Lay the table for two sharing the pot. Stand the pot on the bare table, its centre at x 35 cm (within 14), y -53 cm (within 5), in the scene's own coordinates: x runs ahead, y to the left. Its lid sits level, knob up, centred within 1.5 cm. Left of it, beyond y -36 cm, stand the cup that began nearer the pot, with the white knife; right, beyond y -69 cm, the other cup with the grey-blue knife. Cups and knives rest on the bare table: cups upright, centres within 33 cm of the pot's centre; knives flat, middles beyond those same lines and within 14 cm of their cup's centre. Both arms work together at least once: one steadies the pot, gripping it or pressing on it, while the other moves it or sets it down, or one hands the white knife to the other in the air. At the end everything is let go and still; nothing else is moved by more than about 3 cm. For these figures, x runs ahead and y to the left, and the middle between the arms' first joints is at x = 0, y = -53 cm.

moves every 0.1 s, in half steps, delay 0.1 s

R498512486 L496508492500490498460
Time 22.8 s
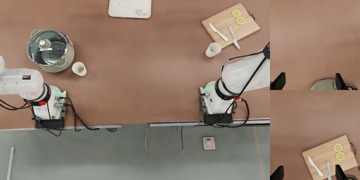C577 R635646460501600506599499510090e628598340 L364670454494600500598506483089e364598334

R497526474496500500500 L492514486498480498460
R495544454494502500500 L487524476498466496460
R494554438494502500500 L483528467498458494460
R492558424494502500500 L483532461498452492473
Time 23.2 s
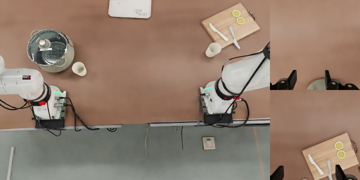C577 R635650458500600503599499510090e628598339 L363673452494600498600506493050e364598334

R491558414494504500500 L483530455498448492481
R489558408494504500500 L484528451498446492500
R489558406496504498500 L486526448498444492500
R489560406496504498500 L486526448498444492500
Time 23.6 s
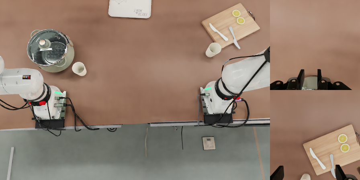C577 R634660449499600497600501509090e628596333 L359679448497600494598504518027e363598333

R489562406496504498500 L486528448498444492500
R491562408496504496500 L486528448498444494500
R493562410496504496500 L486528450498444494500
R493560412496504496500 L488528450496444494500
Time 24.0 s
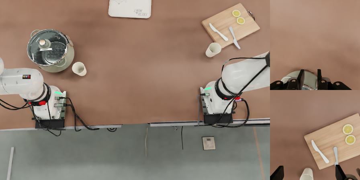C577 R633670438499600492600502508090e628593325 L356685442501600491590503544027e362597330

R493560412496504496500 L488528450496444494500
R493560412496504496500 L486528450496446494500
R493558414496504494500 L486528452496446496500
R495558414496504494500 L488526450494444496500
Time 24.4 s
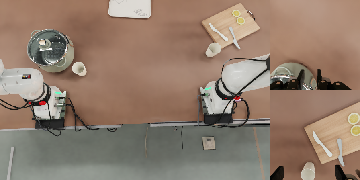C577 R632681427498599487600503506090e629592319 L353690436504599488574505567027e362596328

R495558414496504494500 L488526450494444496500
R495558416496502494500 L490526452494444496500
R495558416498502494500 L487526454494444498500
R495558416498502494500 L487526454494444498500
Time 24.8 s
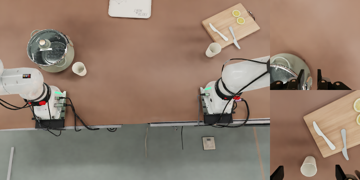C577 R631691417498598482600503505090e629592314 L350696430508599485554509584027e361595326

R495558416498502496500 L488526452494444498500
R495556416498504496500 L490526452492446498500
R495556418498504494500 L488526452492446498500
R495556418498504494500 L489526454492446500500
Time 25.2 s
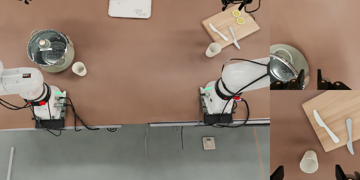C577 R630701406498597477600503504090e629591310 L347701424511598482529514595027e360595325

R492556420496502494500 L489526456492444500500
R494556420496502494500 L489526454492444500500
R494556422498502494500 L489526454490444502500
R494558422498502494500 L487524454490444502500
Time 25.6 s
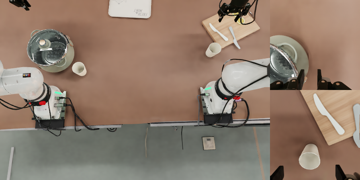C577 R629711395498596472600503502090e629591308 L344707418515597479503521598027e359595325

R494558422498502494500 L489524456490446502500
R494556422498502496500 L489524456490446502500
R494556422498502496500 L489526456490446502500
R494552426498502496500 L489524458490448502500
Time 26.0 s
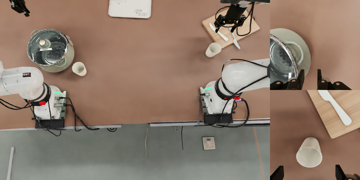C577 R629721385498595468600502501090e629591307 L341712411518595476477528593027e358595324

R494544434 L491522464490452502500
R494536446500502496500 L495516470492460502500
R495526456 L497514474492464502500
R495520464 L499514478494468502500
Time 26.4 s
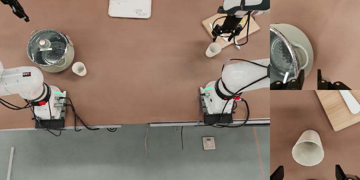C577 R628730376498593464600502500090e629591307 L339717406521594474457533584027e357595324

R495516470502502496500 L499512482496470502500
R495512476502502496500 L498512484496474500500
R495506482504502496500 L500508488498480500500
R494502490504500496500 L500508490498480500500
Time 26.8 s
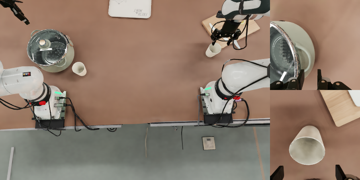C577 R628733372498593463600502500090e629591307 L338719403523593472446536576027e356595324

R494498492506500496500 L500508490498480500500
R494496494506500496500 L498510488496478500500
R496496496506500496500 L498510488496478500500
R496496496504500496500 L500508492498484498500
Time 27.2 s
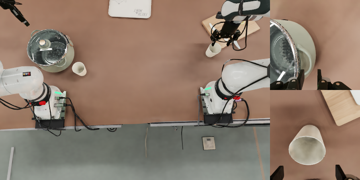C577 R628734371498593463600502500090e629591307 L337720401523593472440537571027e356595324

R496494496504500496500 L502504498500490498500
R496494496504500496500 L504502502502492498500
R500494496 L504502504502494498500
R502494496 L504502502502494498500
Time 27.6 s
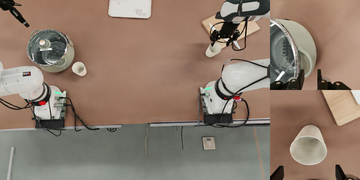C577 R627734371499593464600501500090e628591306 L337721400524593472437537568027e356595324

R504496498
hold
hold
hold
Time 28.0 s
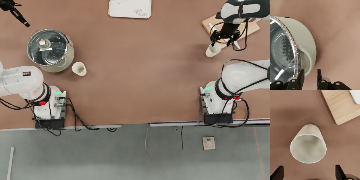C577 R627733371500594465600500500090e628591304 L337721400526593473436537567027e356595324

hold
hold
hold
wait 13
R502498504
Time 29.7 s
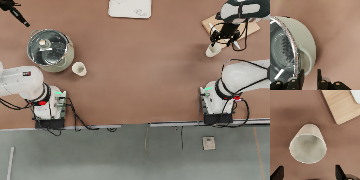C577 R627733370500594465600500500090e628591304 L337721401526593473436537567027e356595324

R500498504
hold
hold
hold
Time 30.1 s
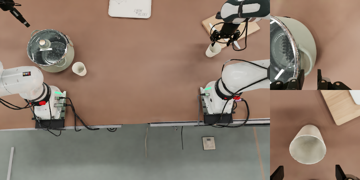C577 R627733371500594465600500500090e628591305 L337721400526593473436537567027e356595323

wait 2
R496512496 L502510498
R492524492 L504520494
R490538490 L506528490
R488550486 L508534488
R489556482 L508538490
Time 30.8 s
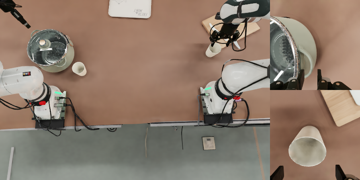C577 R628735371500594465600500500090e628591307 L338723399526593473435537567027e356595323

R489558482 L508538492
R486556488 L508536498
R486552494 L508534500
R486546498 L508534504
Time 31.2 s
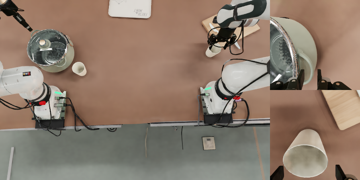C577 R628743370500593464600500500090e628592314 L338727397525593473435537566027e356595323

R486542498 L506536506
R488538498 L506538506
R486530500 L506540506
R486520500 L506542504
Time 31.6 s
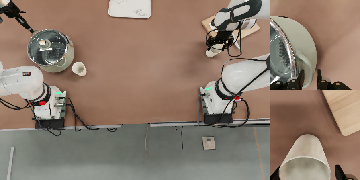C577 R628749370501593464600499500090e628592321 L339730396525593474434537566027e356595324

R486510500 L506542504
R486504502 L506536504
R486500502 L506532504
R486500502 L506530504
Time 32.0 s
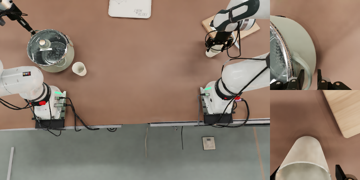C577 R628751370501593464600499500090e627593323 L339734395525593473434537566027e356595326

R486500502 L506532504
R486500500 L506528504
R488498500 L506524506
R490494498 L504518508
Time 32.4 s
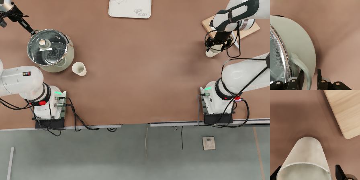C577 R627751371501593464600499501090e627593323 L340736394525593473434537566027e355596327

R492494498 L504516510
R496494498 L504514510
R498494498 L506514506
R498494498 L506508502
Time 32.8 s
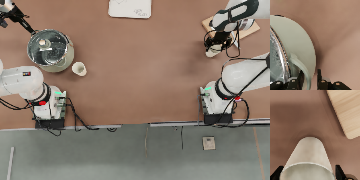C577 R626751371500593464600500501090e627593323 L340737395525593474435537567027e355596327

R498494498502502500460 L506504500500502498472
R498494498502502500460 L504500500498500498472
R500494498502502500460 L504498500498500498474
R500496496500500500460 L498498502500500500488
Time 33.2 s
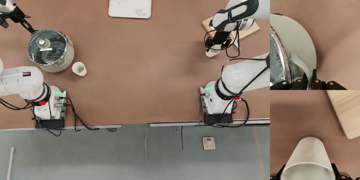C577 R626750371500594465600500500077e627593323 L341738395526593473436537567011e355596328

R500496496500500500460 L498498502500500500488
R500496496500500500460 L498498502500500500488
R500496496
R500496496
R500496496
R500496496
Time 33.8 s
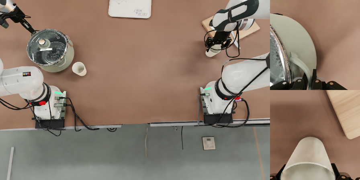C577 R626750371500594465600500500077e627593323 L341738395526593473436537567011e355596328

R500498494
R500498496
hold
hold
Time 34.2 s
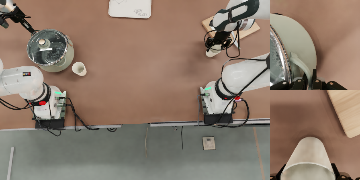C577 R626750370500594465600500500077e627593322 L341738395526593473436537567011e355596328

hold
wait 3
R500482500 L500486504504502504490
R500464500 L502472506508504508490
R492436504 L504454514514508512490
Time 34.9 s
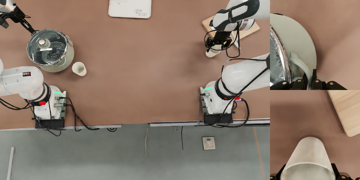C577 R626749370500593464600500500077e627593321 L341738395526593473436537567011e356596328

R484416509 L503438518517512517490
R461418519504496500490 L509432532517522519490
R439428526504492500490 L515428546517532519490
R419454529504488500490 L524436561516544514490
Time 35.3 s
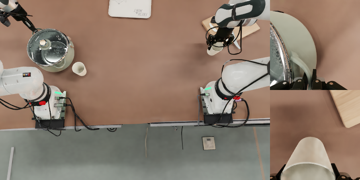C577 R623739370500593464600500500077e627591312 L345735397522595477439532573011e357595325

R409476531502486500490 L530446571512550512490
R405492531500484500490 L534456575508556508490
R405500533498484500490 L536464577506558508490
R405506535496486500490 L540472573502560508490
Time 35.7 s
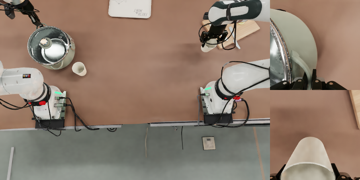C577 R610734372503594467600500507077e626591307 L354731405514597479457526587011e360595325

R403512539496486500490 L542474569500560508490
R401516541494486500490 L546474563500562508490
R399520541492486500490 L548472558500562508490
R397522541492486502490 L550470552500562508490
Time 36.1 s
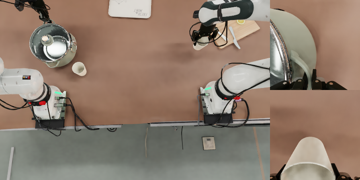C577 R598733375506595469599499515077e624591309 L366732413508597477483524595011e363597331

R395524541492486502490 L553468546502560508490
R395524541492484500490 L555466540502560508490
R393524541492484500490 L557466536502560508490
R393524541490486500490 L559466532502560508490
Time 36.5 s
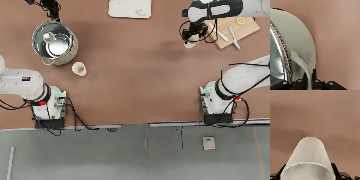C577 R584733378508595470597499523077e620592317 L378732416501597476511524597011e367598334

R393524543492486500490 L561468530502560508490
R399532543492486500490 L563468526502560508490
R405538541492486498490 L563468524502560508490
R431556536492490498490 L565468522504558508490
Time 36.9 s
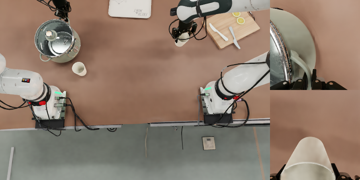C577 R569733381509595469596501530077e616594324 L392732417495597477537523590010e370599336

R455570533494492496490 L565466522504558508490
R477578529494496496490 L567466520504556508490
R489582530498496496490 L567466520504556508490
R493574530 L569466518506554508490
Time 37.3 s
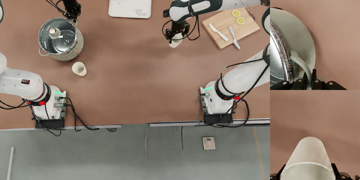C577 R562738381510594467595502532077e612597332 L405732415489597479560523576010e374600337

R495564530 L572464516506552508490
R495556528 L574464514506550508490
R495550528 L574464514506548508490
R497550528 L576464512506546508490
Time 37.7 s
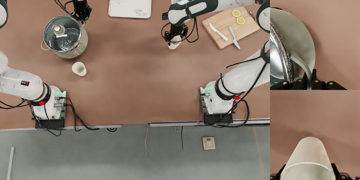C577 R562743381510594467595502532077e610599336 L418732413485597483578523559010e378601337

R497552528 L576464510506544508490
R497546528 L578464508508544506490
R497542528 L582464507508542506490
R497538528 L580464508508540506490
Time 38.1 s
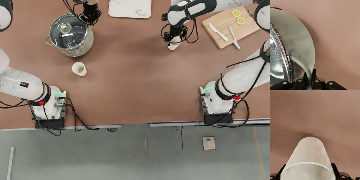C577 R562746382510594467595502532077e610599338 L431732409482597487588522541010e382602338

R497534528500498496514 L582464507508538506490
R497534528500498496513 L584464507508536506490
R499532526500498496513 L580464506508534506490
R499510522500498498509 L582464505508534506490
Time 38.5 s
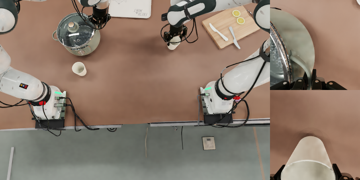C577 R562746383510594467595501532085e609600339 L444732405480598491595522524010e386604338

R500484512 L584464503508534506490
R502462502 L582464503508532506490
R510434494 L584464501508530506490
R520414491 L586464499508528506490
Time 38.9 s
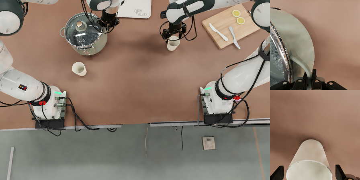C577 R561745387510594468595501533090e609601340 L457732400479598494597521510010e390606339

R526402489 L584464501508526506490
R552424492502494502500 L586464499510526506490
R576450496504492506500 L586462499510526506490
R598478497504488508500 L588462497510524506490
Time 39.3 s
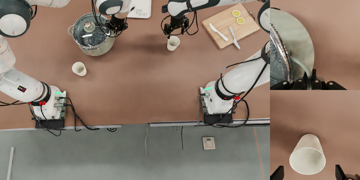C577 R562735389512594469594499533090e611598334 L469732394478598496598522497010e395609340

R614494494504488508500 L590460497510522504490
R616500496506488508500 L590460495510522504490
R614498496510486508500 L590462495510520504490
R612494495510486506500 L590462493510520504490
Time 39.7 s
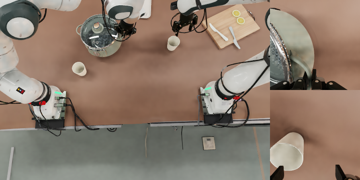C577 R575733392509595471593502537090e616596330 L481732389478598499597522487010e401612340

R610492495512484506500 L592462493510520502490
R610492495512484506460 L592462491510518502490
R610492495512484508460 L592462491510518502490
R608494493510486508460 L590460489510518502490
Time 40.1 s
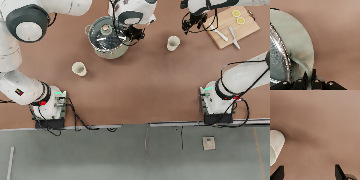C577 R589733396508597477590503543080e620594326 L493733382478598501595522478010e407616340

R608496493510486508474 L590460487510516502490
R606500493510486506491 L590460487510516502490
R604502493512484506500 L593460485510516502490
R602506491512484506500 L593460483510516502490
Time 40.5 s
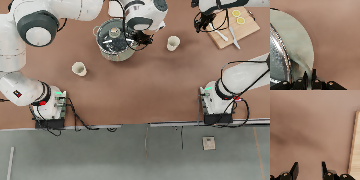C577 R604733400506598482588503547045e623593322 L505733375478597503593522470010e414621339

R600508491512484506500 L593460481510516500490
R600510491510484506500 L589458483510514500490
R598512491510484506500 L585458485510514498490
R596516491510486506500 L576456488510512498490
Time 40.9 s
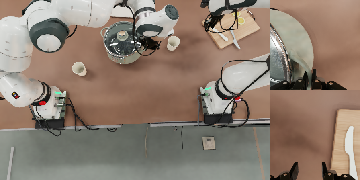C577 R618735403504599487585503553046e626593321 L515733368477597504590523463010e421627337

R594520491510486506500 L570454490510512498490
R590526491510484504500 L562454494510512498490
R590532493510484504500 L558454496510510498490
R586540495510484504500 L554454498510510498490
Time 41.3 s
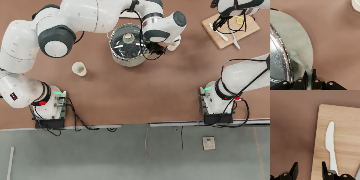C577 R632737406502600494582502558046e628593322 L523734362478597506588523458010e426632334

R582544495508486504500 L550454500510510498490
R560540492504488504500 L542454507510508498490
R550540492502490504500 L538460511510506498490
R540538491502492504500 L534466513510506498490
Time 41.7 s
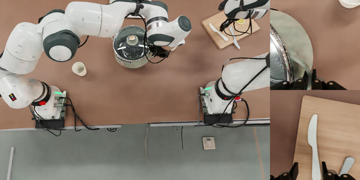C577 R644741408502600499578499563046e630593325 L527734358478597507586523455010e429635332

R532532493502494506500 L529466517510504496490
R520526491502496506500 L523474523510504496490
R510518488 L519478527508502496490
R502514488 L517478529508500496490
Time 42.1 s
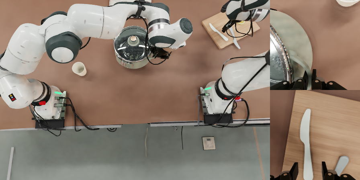C577 R648744409502600500576498565046e631594328 L528735357477597507586524454010e430637332

R498510488 L515482532508500496490
R498510488 L513486534510500496490
R498510488 L511488536510500496490
R500510488 L507490538510498496490
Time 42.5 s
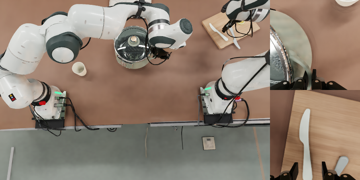C577 R648744409501600501576499565046e631594328 L529736357477597507586523454010e431637332

R500510488 L505494542510498496490
R500508490 L503496542510498496490
R498504494 L503496542510498496490
R496500496 L503496542510498496490
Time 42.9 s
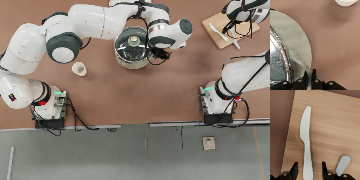C577 R649745407500600500576500565046e631594329 L529736357478597507586523454010e431637332

R496498500 L503496542510498496490
R496496500 L503496542510498496490
R498496500 L503496542510498496490
L503496542510498496490
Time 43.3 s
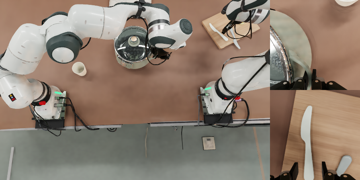C577 R649746407500600500576500565046e631594329 L529736357478597507586523454010e431637332

L503496542510498496490
L503496542510498496490
L503496542510498496490
L503496542510498496490
L503496542510498496490
L503496542510498496490
L503496542510498496490
L503496542510498496490
L503496542510498496490
L503496542510498496490
L503496542510498496490
L503496542510498496490
L503496542510498496490
L503496542510498496490
L503496542510498496490
L503496542510498496490
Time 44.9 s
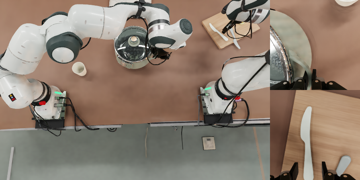C577 R649745407500600500576500565046e631594329 L529736357478597507586523454010e431637332

L503496542510498496490
L503496542510498496490
L503496542510498496490
L503496542510498496490
L503496542510498496490
L503496542510498496490
R496506502 L503496542510498496490
R494510504 L503496542510498496490
R492516506 L503496542510498496490
R492520508 L503496542510498496490
R492524510 L503496542510498496490
R494528512500504500500 L503496542510498496490
R494532514 L503496542510498496490
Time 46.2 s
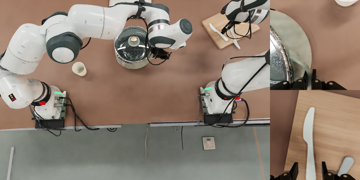C577 R647746407499600500576501565046e631594329 L529736357478597507586523454010e431637332

R494538516 L503496542510498496490
R493542518 L503496542510498496490
R493546518 L503496542510498496490
R495542518 L503496542510498496490
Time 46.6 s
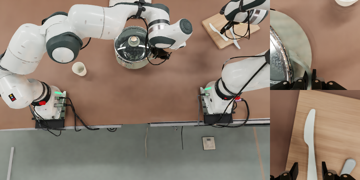C577 R646747407499600501576501565046e631595330 L529736357478597507586523454010e431637332

R497542518 L503496542510498496490
R497542518 L503496542510498496490
R497542520 L503496542510498496490
R499540520 L503496542510498496490
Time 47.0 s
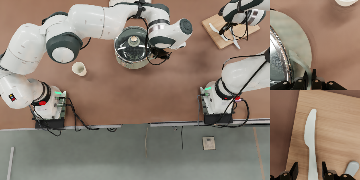C577 R645749407499600501576501564046e631595332 L529736357478597507586523454010e431637332

R499540520 L503496542510498496490
R501542520 L503496542510498496490
R501542520 L503496542510498496490
R501542520 L503496542510498496490
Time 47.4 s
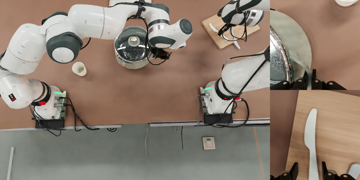C577 R645751407499600501577501564046e631596334 L529736357478597507586523454010e431637332

R503542520 L503496542510498496490
R503540520 L503496542510498496490
R503540520 L503496542510498496490
R505540522 L503496542510498496490
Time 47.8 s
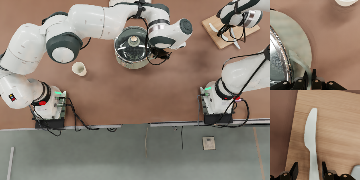C577 R645754407499600501577501563046e631597336 L529736357478597507586523454010e431637332

R505540522 L503496542510498496490
R505540522 L503496542510498496490
R507540522 L503496542510498496490
R507536522 L503496542510498496490
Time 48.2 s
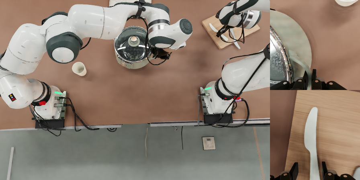C577 R644755407499600501578501563046e630598338 L529736357478597507586523454010e431637332

R507534522 L503496542510498496490
R507530522 L503496542510498496490
R507528522 L503496542510498496490
R507528522 L503496542510498496490
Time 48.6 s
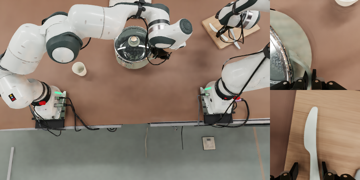C577 R644756407499600501578501563046e630598339 L529736357478597507586523454010e431637332

R507528522 L503496542510498496490
R507528516 L503496542510498496490
R506526508 L503496542510498496490
R500500500500500500500 L503496542510498496490
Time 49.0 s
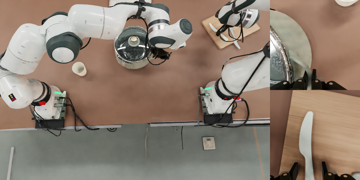C577 R645757410499600502577499564046e630599341 L529736357478597507586523454010e431637332

R500500500 L503496542510498496490
L503496542510498496490
L503496542510498496490
R500502494 L503496542510498496490
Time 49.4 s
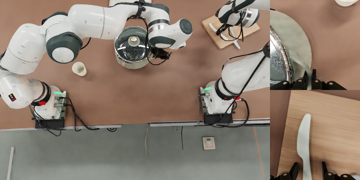C577 R645756411499600503577499564046e630599341 L529736357478597507586523454010e431637332

R498502492 L503496542510498496490
R498502492 L503496542510498496490
R498496492 L503496542510498496490
R498488492 L503496542510498496490
R498492492 L503496542510498496490
R498494492 L503496542510498496490
R500494492 L503496542510498496490
R498496492 L503496542510498496490
R498496492498500500460 L503496542510498496490
R498496492498500500460 L503496542510498496490
R498496492498500500460 L503496542510498496490
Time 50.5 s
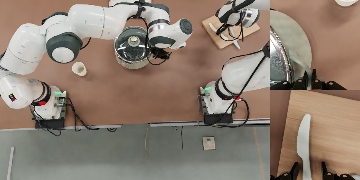C577 R645756411499600503577499564036e630599341 L529736357478597507586523454010e431637332

R500496492500500500474 L503496542510498496490
R502498492500500500487 L503496542510498496490
R502498494500500500487 L503496542510498496490
R502498494500500500487 L503496542510498496490
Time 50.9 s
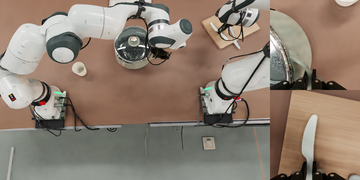C577 R645756411499600502577499564014e630599341 L529736357478597507586523454010e431637332

R500498494 L503496542510498496490
R500498494 L503496542510498496490
R500498494 L503496542510498496490
R500498494 L503496542510498496490
R500498494 L503496542510498496490
R500498494 L503496542510498496490
R500498494 L503496542510498496490
R500498496 L503496542510498496490
R500478498 L503496542510498496490
R500458500 L503496542510498496490
R498430504 L503496532510498496490
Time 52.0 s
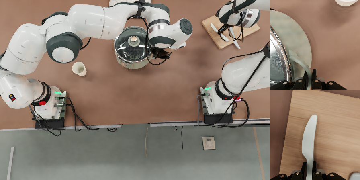C577 R645756410499600502577500564014e630598340 L529736357478597507586523454010e431637332

R496404508 L501496522510498496490
R478396515502508498490 L500496510510498496490
R457398519502514498490 L500496500510498496490
R433422524502526498490 L500496500510498498514
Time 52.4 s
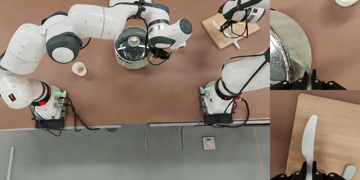C577 R644746410498600501578501563014e630595331 L529736357478597507586523454010e431637332

R415446529502534498490 L500496500510496498511
R403468533500540498490 L504478498508496498511
R401482537500544498490 L506458502508496498500
R403488541500544498490 L510428506508496498500
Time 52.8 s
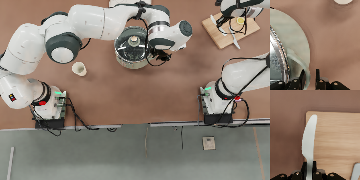C577 R632738411498600502587501549014e629593324 L529736355478597507585523453022e431637331

R404488547500546498490 L516402504508496498500
R404490551498546498490 L507388520506502496500
R402492553498546498490 L495386536506506492500
R400496555498546498490 L474408563502514488500
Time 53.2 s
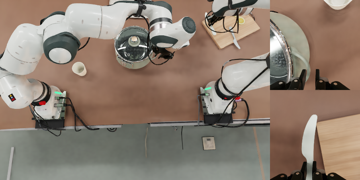C577 R619737413498600502596501527014e626593324 L532727355481598509586521453021e429634331

R398502557498546498490 L453428585500520484500
R396506559498546498490 L439448596499524480500
R396508559496546498490 L429458596499524480500
R394508559496546498490 L423462592501526480500
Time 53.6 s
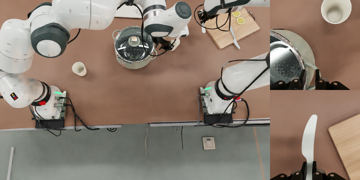C577 R605735416498600502600502504014e624594326 L531718365492599510582512444021e422626334

R394508561496546498490 L423464586501526480500
R392508561498546498490 L425468582503528478500
R392510559498546498490 L427472580505528478500
R390510557498546498490 L427478580507528478500
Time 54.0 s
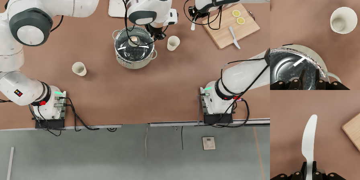C577 R591734420498600502598502480014e620595331 L525715379506599509574502432021e410617339

R390510557498546498490 L427484580507528478500
R388510557498544498490 L429488580507528478500
R388510557498544498490 L431492580507526478500
R386510556498546496490 L433496580509526478500
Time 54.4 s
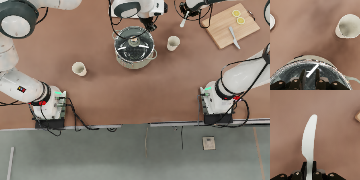C577 R578734424498600501591502458014e617597335 L517714392520598509562494422021e399612342

R386510556498546496490 L438496578511526478500
R384512556498546496490 L440498576511526478528
R384512556498546498490 L440496576511526478528
R386514556498546498490 L442496576513526478526
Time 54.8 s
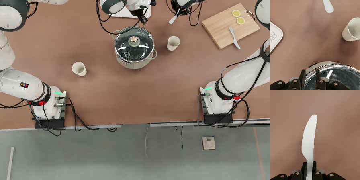C577 R564733428498600501578502438014e612600340 L510716404534594509550490414029e391611346

R386514556498546498490 L446498578513526478513
R386514556498546496490 L452502577513526476500
R384514554498546496490 L458506577511528474500
R384514554500548496490 L462508579511528472500
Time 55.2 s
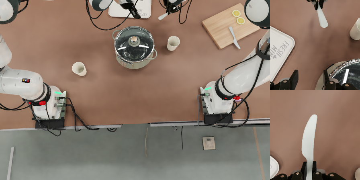C577 R550733431498600500562501421014e606604345 L502716417545589510537492407049e382612351

R384514556500548496490 L463506581513526472500
R386516554500548496490 L465504583513524470500
R386516554500546496490 L467502581515524470500
R384516554500546496490 L473500581515524472500
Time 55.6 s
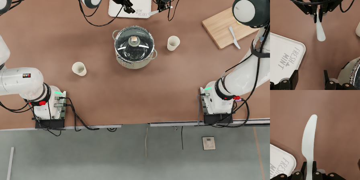C577 R536732435498600500541500409014e600609350 L495719429556582510524495403049e372618360

R382516552500546496490 L479500583515522472500
R390518549500542496490 L508512566511516478500
R399518545500540498490 L534524549506510486500
R425520538500528498490 L555534530504506492500
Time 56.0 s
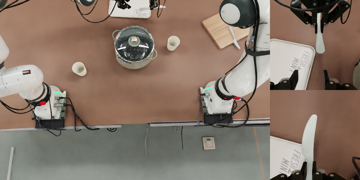C577 R523731439499600500521500402014e593616354 L490722439565575508514498401049e363628367

R447520530500516498490 L563534520506504496500
R463518523498508500490 L549526520506502498500
R471516519 L539522521506502500500
R472514515 L527518525506502500500
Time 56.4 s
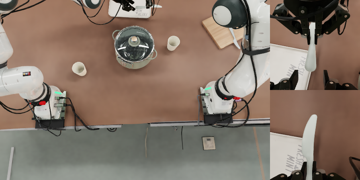C577 R518732442500600500514500401014e589620356 L498728439568573506512497401049e367635372

R472514511 L517514527506500502500
R472512513 L515514524506500502500
R476506513 L515512522506500502500
R482498513 L517510521506500500500
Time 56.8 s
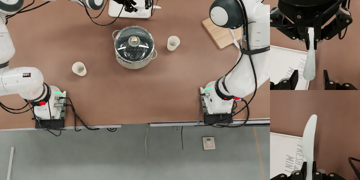C577 R516735442500600498512498401014e588622357 L501731440568573506512497401049e370638373

R490490510 L517508521506500500500
R498488506 L515510520506500500500
R502490500 L515510520506500502500
R504494498 L511508520506500502500
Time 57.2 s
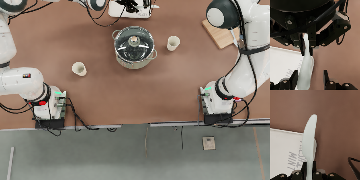C577 R514734444500600499512499401014e586624358 L503733440568573507512497401049e372640374

R504496496 L509504518506502502500
R504496496 L507500516
R504496496 L503498516
R504496496 L502498516
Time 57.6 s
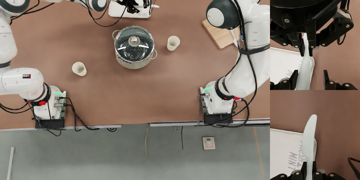C577 R514734444500600499512499401014e586624358 L504734440568573507512498401049e373641374

R504496496 L502496516
R504496496 L502496514
R504498496 L502498510502498500460
R504498496 L502500504500498500460
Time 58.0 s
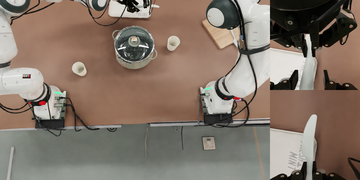C577 R514734444500600499512499401014e586624358 L504733442568573508511501401048e373642374

R504500496 L500500500498498500460
R504500496 L500500498498500500469
R504500498 L500500494498500500477
L500500494498500500477
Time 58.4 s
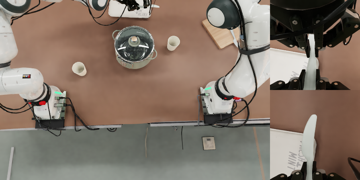C577 R514734444500600499511499401014e587624358 L504733443568573509512501401023e373642374

L498500496498500500477
L498500496
L496500498
L496500498
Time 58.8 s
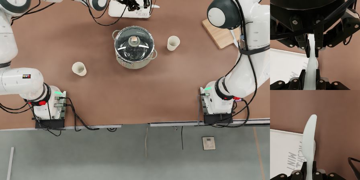C577 R515734443500600499511499401014e587623357 L505733443568573509512501401023e374642374

L496500498
L496500498
L496500498
L496500498
L496500498
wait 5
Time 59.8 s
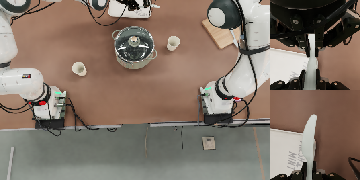C577 R514734444500600499511499401014e587623357 L505733443568573508512500401023e373642374

hold
R502500502500500498532 L480500495
R502500502500500498532 L460500493
R512484502500500498532 L432500490
R520468501500500498520 L410498489
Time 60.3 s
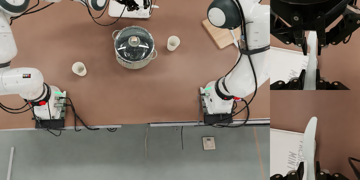C577 R515734444499600499511499401032e587623357 L502734442568573507513498401023e371642374

R538454491500494498507 L403496477506504502490
R557448480500490498500 L403496465508504502490
R575464466500482498500 L407500455510504502490
R589482459498476498500 L409504451510504502490
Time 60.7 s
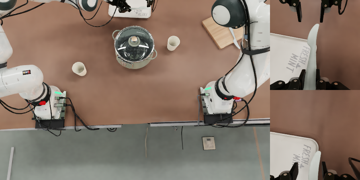C577 R520728445499600500514500401046e590619356 L489735440569573505512495401023e359640374

R593498455500472498500 L409508451510506502490
R591510455500470498500 L409510455510506502490
R589514455500470500500 L407510457512504502490
R587512455500470500500 L407512459512504502490
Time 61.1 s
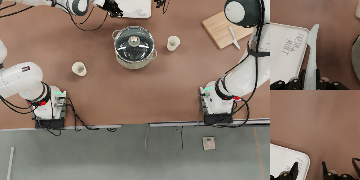C577 R534727442500600499527499404046e597612352 L476738433569573504510495401023e348638371

R585510457502470500500 L409512457510504502490
R585508457502470500500 L409512457510504504490
R583506457502468500500 L409510455510504504490
R583506459502468500500 L409510453510502504490
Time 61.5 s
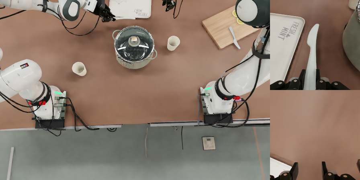C577 R548730437500600499541499409046e604606348 L463741426569572502508495400023e337637367

R583504461502468500500 L411510451510502504490
R583504463502470500500 L412510447512502504490
R583504465502470500500 L412508445512504504490
R583504465502470500500 L414508443510504504490
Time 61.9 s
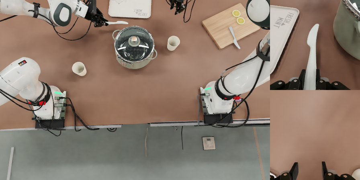C577 R562732432500600498555499416046e609602343 L451743419569572502507496400023e327636362

R583504467502470500500 L414506441510502504490
R583504467504470502500 L414506439510502504490
R585504469504470502500 L414508437510502504490
R585502469504470500500 L414508437510502506490
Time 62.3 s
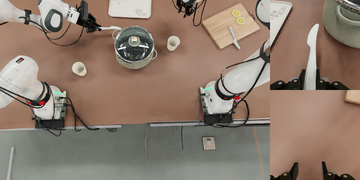C577 R576734428500600498567499426046e614599339 L440744410570571501505496400023e317635354

R585502469502470500500 L416508437510502506490
R583500471502470500500 L416510437510502506490
R583500473502470500500 L422520444508502506490
R585500473504470502500 L428530448508502508490
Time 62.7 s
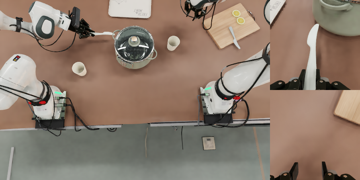C577 R589735423500600498577499437046e618597335 L430745400571571501504497400023e308634345

R585500475504470502500 L447546466508502508490
R585500473504470502500 L463562481506502508490
R583500473502470502500 L478562495506502508490
R581500475502470500500 L490554506508502506490
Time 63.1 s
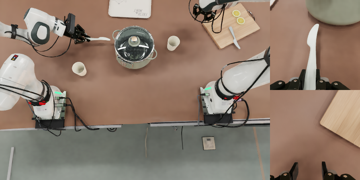C577 R603737419500600498586499450046e622595332 L423750394570571500504497400022e304635340

R581500477504470500500 L498544512508500506490
R583500479504470500500 L500538516508500504490
R585500479504470500500 L497530518508500504490
R587500477504470500500 L495522520508500504490
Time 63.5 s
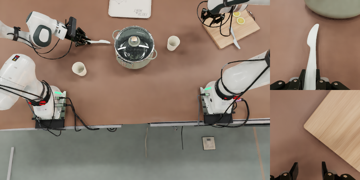C577 R617739415500600498593500463046e625594329 L422755392569572500503496400022e306636343

R587498479504470500500 L493516520508500502490
R589498479504470500500 L493514520508500502490
R589498479504470498500 L493514518508500502515
R589498481504468498500 L493514518508500502515
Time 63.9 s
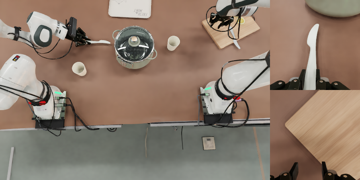C577 R630741411499600498597501477046e628594327 L422756393569572500503497400022e306636344

R587500481504468498500 L496492514508500502515
R587500481504468498500 L500470510504500502508
R589500481504470498500 L500438504
R589500481502470498500 L496414502
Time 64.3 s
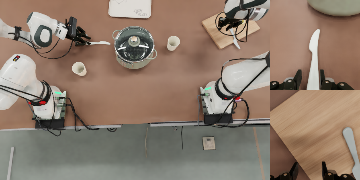C577 R644743406499600498600501493046e631594326 L423755395569572502503500400037e306636343

R591498483502470498500 L485414476492496512500
R591500483502470498500 L474428447483492523500
R589502485504470498500 L474446421477486537500
R588504487502470498500 L477460405470482549500
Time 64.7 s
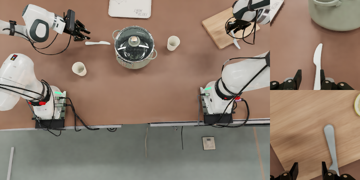C577 R657744402499600498600501508046e633594325 L425742396570572503504500400037e305630336

R580506489502474498500 L481470399468480557500
R572506492502476498500 L477478399468478563500
R550506502502484498500 L471486403470476565500
R530508507500492498500 L467490409472474565500
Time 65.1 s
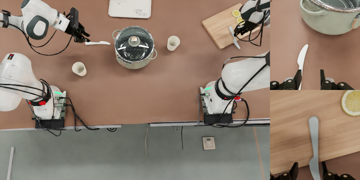C577 R668744398499600499598502521046e636594324 L427732384555584497512488402037e315613326

R514508512 L463494409474472561500e582426429
R507508516 L463496411474470557500e562448442
R507508516 L461500411476470555540
R507508516 L457504411478470553540
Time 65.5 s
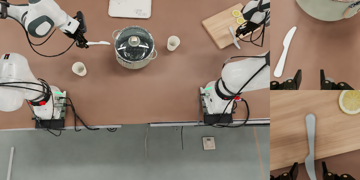C577 R670744398499600499597501523046e636594324 L426728371530595491527482405038e326603317

R507508516 L453512414480470553540
R508506514 L449518414482470553537
R506504514 L447524414482470553524
R504502510 L449526418484470554511
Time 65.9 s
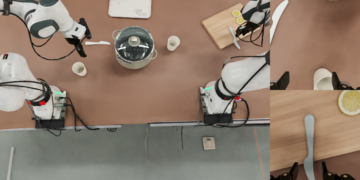C577 R671744399499600499597501524046e636594326 L421728358508599486543483411084e329600313

R502500506 L458522439489476542500
L464520447489480540500e564476506
L468518449489480536500e562480510
R498496498 L472514449489482534500
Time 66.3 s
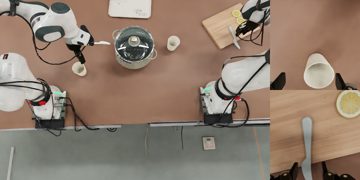C577 R671745400500600499597500524046e636594328 L416730350491598482554489417089e335597312

R498496496 L477510455491484530500
R498496498 L481508461493486528500
R496496498 L485506468493488526500
R496496498 L487504472493488524500
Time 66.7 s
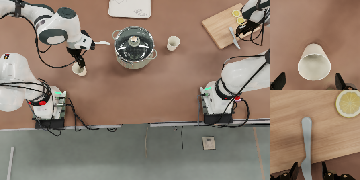C577 R671745400500600499597500523046e636594328 L413732344482596479560493420089e339596313

R496496498 L487504474493488524500
R496496498 L487502474495488524500
R496496498 L487502474495490522500
R496496498 L491502478495492520500
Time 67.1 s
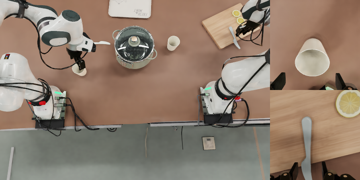C577 R671745400500600499597500524046e636594328 L411733341477595478562497422089e342595314

R496496498 L495500482494492516500
R496496498 L496500486494492514500
R496496498 L496498490496494512500
R498496498 L496498490496494512500
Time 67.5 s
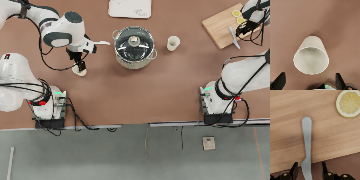C577 R671745400500600499597500524046e636594328 L411733340474594477563498423089e344594314

R498496498 L496498488496494510500
R498496498 L498500492496496510500
R498496498 L498502496498498506500
Le512498504
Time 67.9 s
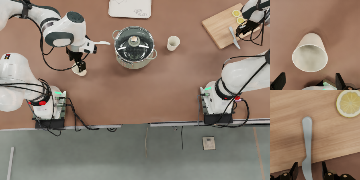C577 R671745400500600499597501524046e636594328 L410732339472593475565499424089e346594314

hold
hold
R500502496
R500502496
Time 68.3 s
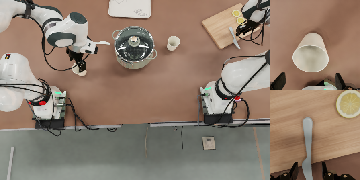C577 R671744400499600499597501524046e636594327 L410733339470592475565501424089e349593314

hold
hold
L502498498
L502496496
L502496496
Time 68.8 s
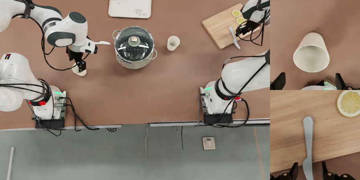C577 R671745399499600499597501524046e636594327 L410733339470592475566501424089e349593314

L502496496
hold
hold
L496502498
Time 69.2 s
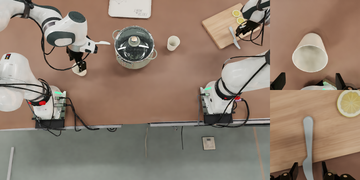C577 R671744400499600499597501524046e636594327 L411732339471592474565500424089e348593314

L496504498
L496504500
L496504500
hold
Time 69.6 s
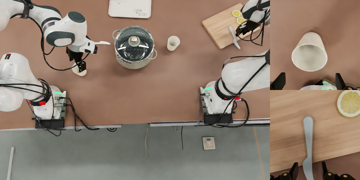C577 R671744399499600499597501524046e636594327 L410732338471592474565499424089e347594314

hold
L500500504
L500500504
L494512502
L488522500
L482536497
L482546495
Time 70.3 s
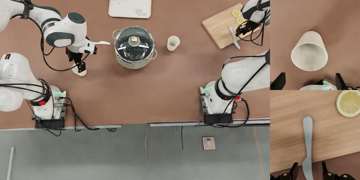C577 R671744399499600499597501524046e636594327 L409734338471592474565499424089e347594314

L484554498
L488558504
L494560512
L497562518504502506500
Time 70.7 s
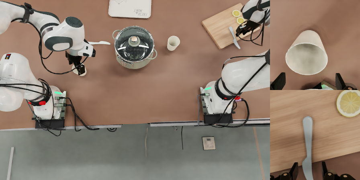C577 R671744399499600499597501524046e636594327 L408739335473592473566497425089e349594315

L499558520504502506500
L501552518502502506500e612492503
R496512510 L502546516502502506500
R491522520502498498500 L503538516
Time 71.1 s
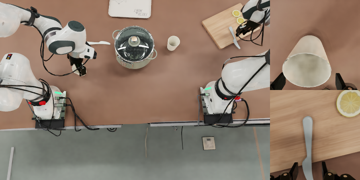C577 R671744400499600499597501524046e636594327 L408745336472593474565498424089e357592316

R487532528 L505528516
R483544535 L505520516
R485554536 L503514518
R489560534 L503512516
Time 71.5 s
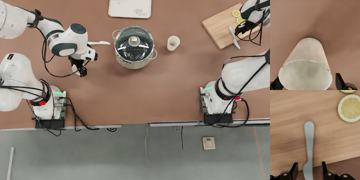C577 R669745402500600502597500525046e636595328 L408748336471592475565499424089e363592316

R495554530 L503510516
R499550528 L502508514
R501546528 L498506510
R503538526 L498502506
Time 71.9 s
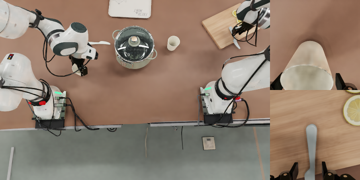C577 R668750403500600502597500525046e635596334 L408749338472592475565499424089e366592316

R503538524 L498500502500500502460
R503538522 L500498498498498500460
R503536520 L500498496498498500460
R503536520 L496500494498500500460
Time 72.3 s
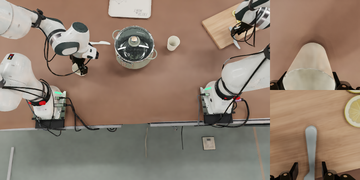C577 R668752404500600502597500525046e635597336 L409749339471592475565500424077e368592315

R503534518 L496500494498500500460
R503532518 L496500494498500500460
R503532518 L496500494
R505532518 L496500494
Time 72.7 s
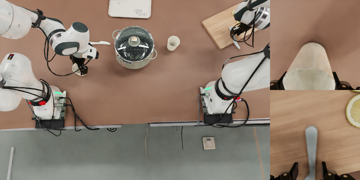C577 R668754404500600502597500525046e635598338 L409749339471592475565500424077e368592315

R505530518 L496500494
R505528518 L496500494
R505526518 L496500494
R505526518 L496500494
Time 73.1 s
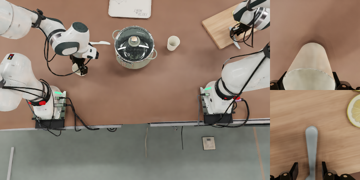C577 R668754404500600502597500525046e635598339 L409749339471592475565500424077e368592315

R506524514 L496500494
R506524508 L496500494
R504518502 L496500494
R502508498 L496500496
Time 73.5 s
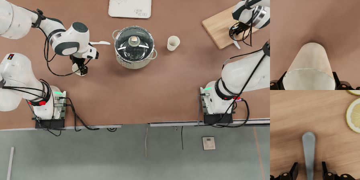C577 R668757407500600501597500524046e635600343 L409749339471592475565500424077e368592315

R500500500 L500500500
hold
L500498500
L500496500
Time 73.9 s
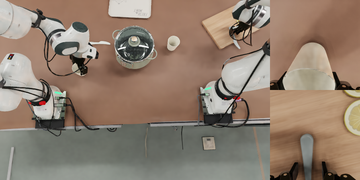C577 R669757408500600501597499525046e635600343 L408749339471592475565500424077e368592315

R498500494
R498500494
R498494494 L500478502
R498488494 L500460502
R498490494 L506434508
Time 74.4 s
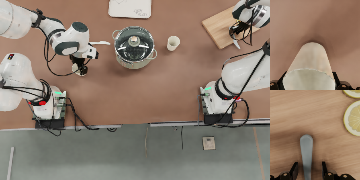C577 R669757408500600501597499525046e635600344 L408749338470592474565500424077e367592316

R498492496 L517412525
R498494496 L532410549508492494490
R498494496 L542416571510484494490
R498494496502500500460 L545440589512478496490
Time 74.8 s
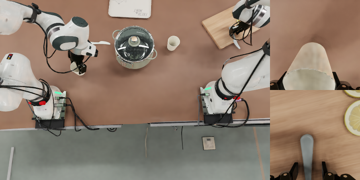C577 R669757408500600500597500525046e635600344 L409740338470591470566497425077e359592316

R498494496502500500460 L543462601512474500490e526500509
R498494496500500500460 L545478603510472502490e568498506
R498498492500500500474 L547490604508470504490
R498500490500500500485 L549496606508470508490
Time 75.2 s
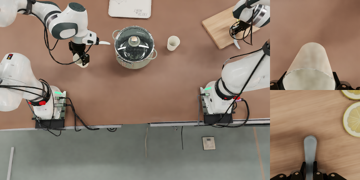C577 R669756408500600501597500524016e635600343 L415735349478592468575495435077e358593317

R498498490500500500485 L551500610508474510490
R498480490500500500485 L545512607508478512490
R498460492 L539522603510482514490
R494432492 L523536581510492514490
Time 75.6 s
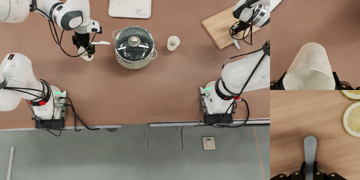C577 R669756408500600501597500525016e635600343 L423735360485592464585493448077e374593316

R490402494 L510546560508498514490
R468388501 L503550538506502512490e623540482
R448384504506504500490 L501548530504502508490
R424404502506506500490 L501538528506500506490
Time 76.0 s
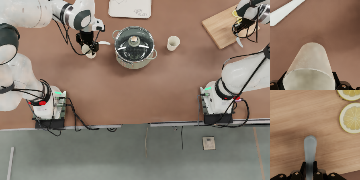C577 R668748408501600499597500525016e635597336 L425741365482592464587497450077e393597313

R406430499504506500490 L503530530506500504490
R396454497504506502490 L505524528506500502490
R394468499502506500490 L507520526
R396476499502508500490 L507520526
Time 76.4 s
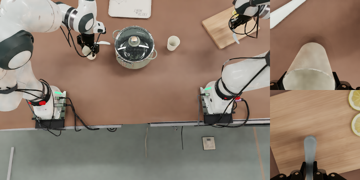C577 R656740409500600500598500522016e633594326 L424746365481592465587499450077e400600312

R400476501502508498490 L507520526
R400474503504508498490 L507516526
R402472503504508500490 L507512526
R402470501504508500490 L507506526
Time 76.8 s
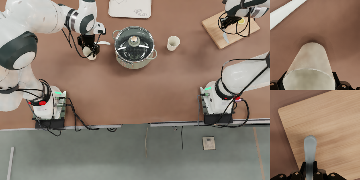C577 R641740410500600499598500518016e630593325 L424748365481592464587499450077e402601312

R402470501504508500490 L507504526
R400470501504508500490 L509502524506500500514
R400470501504510500490 L509502524504500500512
R400470501504510500490 L507484520504500500512
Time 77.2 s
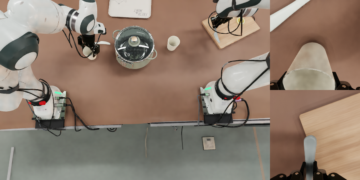C577 R627739410500600499599500515016e628593325 L424749366481592465587499450079e403601312

R400470503502510500490 L504466514502500502507
R400468507502510502490 L500438506
R400468511502510502490 L494414500
R397468515502510502490 L492392492
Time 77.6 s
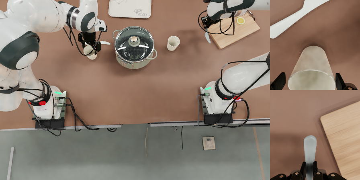C577 R612739410501600499599499512016e625593324 L426746370481593467586500450089e402601313

R395470517502510502490 L497382482
R393474517502510502490 L497380476
R391478517502512502490 L495384474496498496500
R393492519500512504490 L493396474496498496500
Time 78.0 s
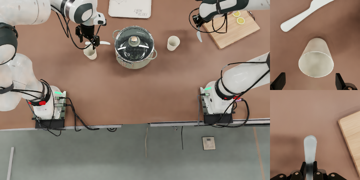C577 R598736410501600500600499509016e623593324 L426732372479593469586503449089e389596313

R393504521498512504490 L493406474496498496500
R411526521498510502490 L493436476e369496540
R427542522498508502490 L491462480e409500531
R449556520 L491482484
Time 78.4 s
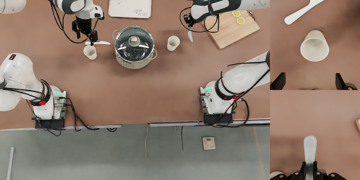C577 R586737410501600500600499505016e620594327 L426719371482593467587499450089e371593317

R465562523 L489494484
R475564523 L484498486500502506500
R479564521 L484498488500502506500
R481562521 L486498488
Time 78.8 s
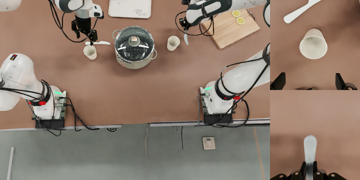C577 R583746410500600499600500504016e616597335 L426718370482593467587499450089e367593318

R481562521 L492498490
R483550523 L494498492
R483540523 L498500496
R485528524
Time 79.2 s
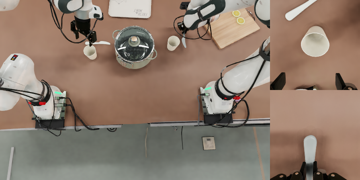C577 R582756410500600498600500504016e613601342 L425718369480592467587500450089e365593319

R485520524
R487510524
R487504524 L500502504
R487500524 L500502504
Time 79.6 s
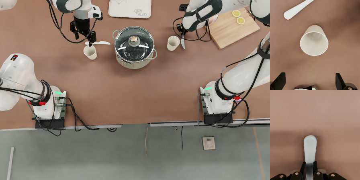C577 R582759410500600498600500503016e612603346 L425718368482592466587499450089e363593320

R487496524 L500502504
R487496522504502500522 L500502504
R487496522504500500522 L500502504
R489498518504500500522 L500502504
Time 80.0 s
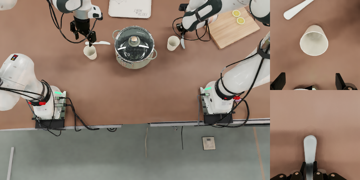C577 R581759411499600498600501503021e612603346 L425718368482592466587499450089e363593320

R494500512502500498512 L500502504
R500502506 L500502504
R502502502 L500502504
R504502500 L500502504
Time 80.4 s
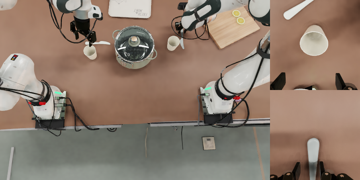C577 R580759413500600500600500503038e611603347 L425718368482592466587499450089e363593320

R504500500 L500500504
L500500504
L502500504
L502498506
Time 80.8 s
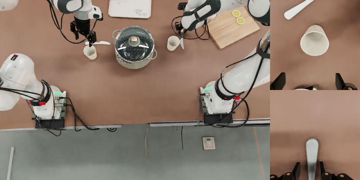C577 R580759413500600500600500503038e611604347 L425718368480592467586500450089e364593320

R500482498 L502498504
R500466498 L502498504
R500440498
R502418494
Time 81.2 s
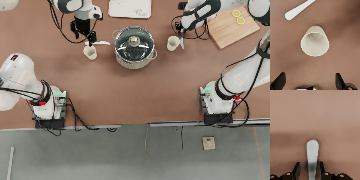C577 R580759414500600500600500503038e612603346 L425718369480592467587500450089e364593320

R502398490
R504390486
R504410484
R503420480500500502540
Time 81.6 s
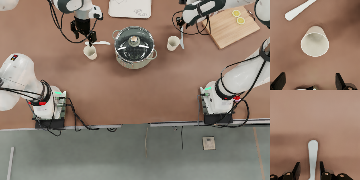C577 R580749415501600500600499503038e614600340 L425718369481592467587500450089e364593320

R503434478500500502540
R503442476498500502540
R501446476498500504537
R501458476498500504524
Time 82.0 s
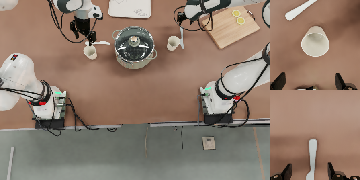C577 R580741416501600501600499503073e616597335 L425718369481592467587500450089e364593320

R499460476498500504511
R499464476
R499464476
R499462476
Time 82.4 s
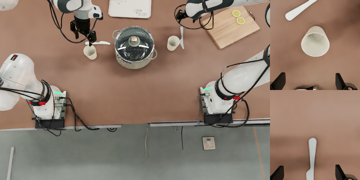C577 R581737416501600501600499503090e617596332 L425718369481592467587500450089e364593320

R499460476
R497460478
R497466478
R497472478
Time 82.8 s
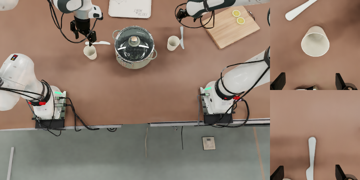C577 R581735415502600501600498502090e618595330 L425718369481592467587500450089e364593320

R497478478
R497482478
R497482478
R497484480
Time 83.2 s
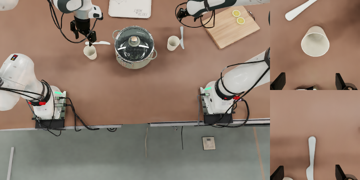C577 R581734415501600500600499502090e618595329 L425718369481592467587500450089e364593320

R498486484
R500494488
R504500492
R504504496
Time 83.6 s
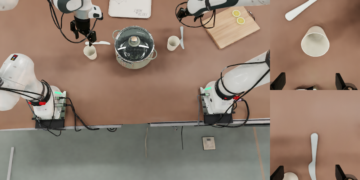C577 R580731413500600500600500502090e619594327 L425718369481592467587500450089e364593320

R504504500
R502504504
R500502506
R498502506
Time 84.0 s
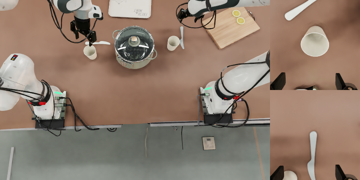C577 R581731412500600499600500503090e619594326 L425718369481592467587500450089e364593320

R496502506
R496502506
R498502506
R498502504
R498502504
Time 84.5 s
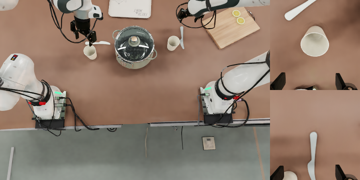C577 R580731412500600500600500503090e619594326 L425718369481592467587500450089e364593320

R498502504
R498504502
R500504502
R500504502
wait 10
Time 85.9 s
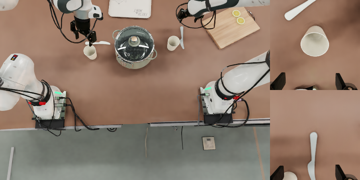C577 R580732412500600500600500503090e619594326 L425718369481592467587500450089e364593320

R500498502
R498498502
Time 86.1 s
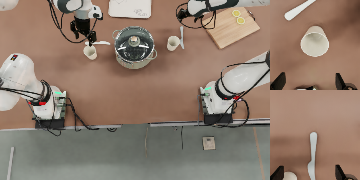C577 R580732412500600500600500503090e619594326 L425718369481592467587500450089e364593320

done
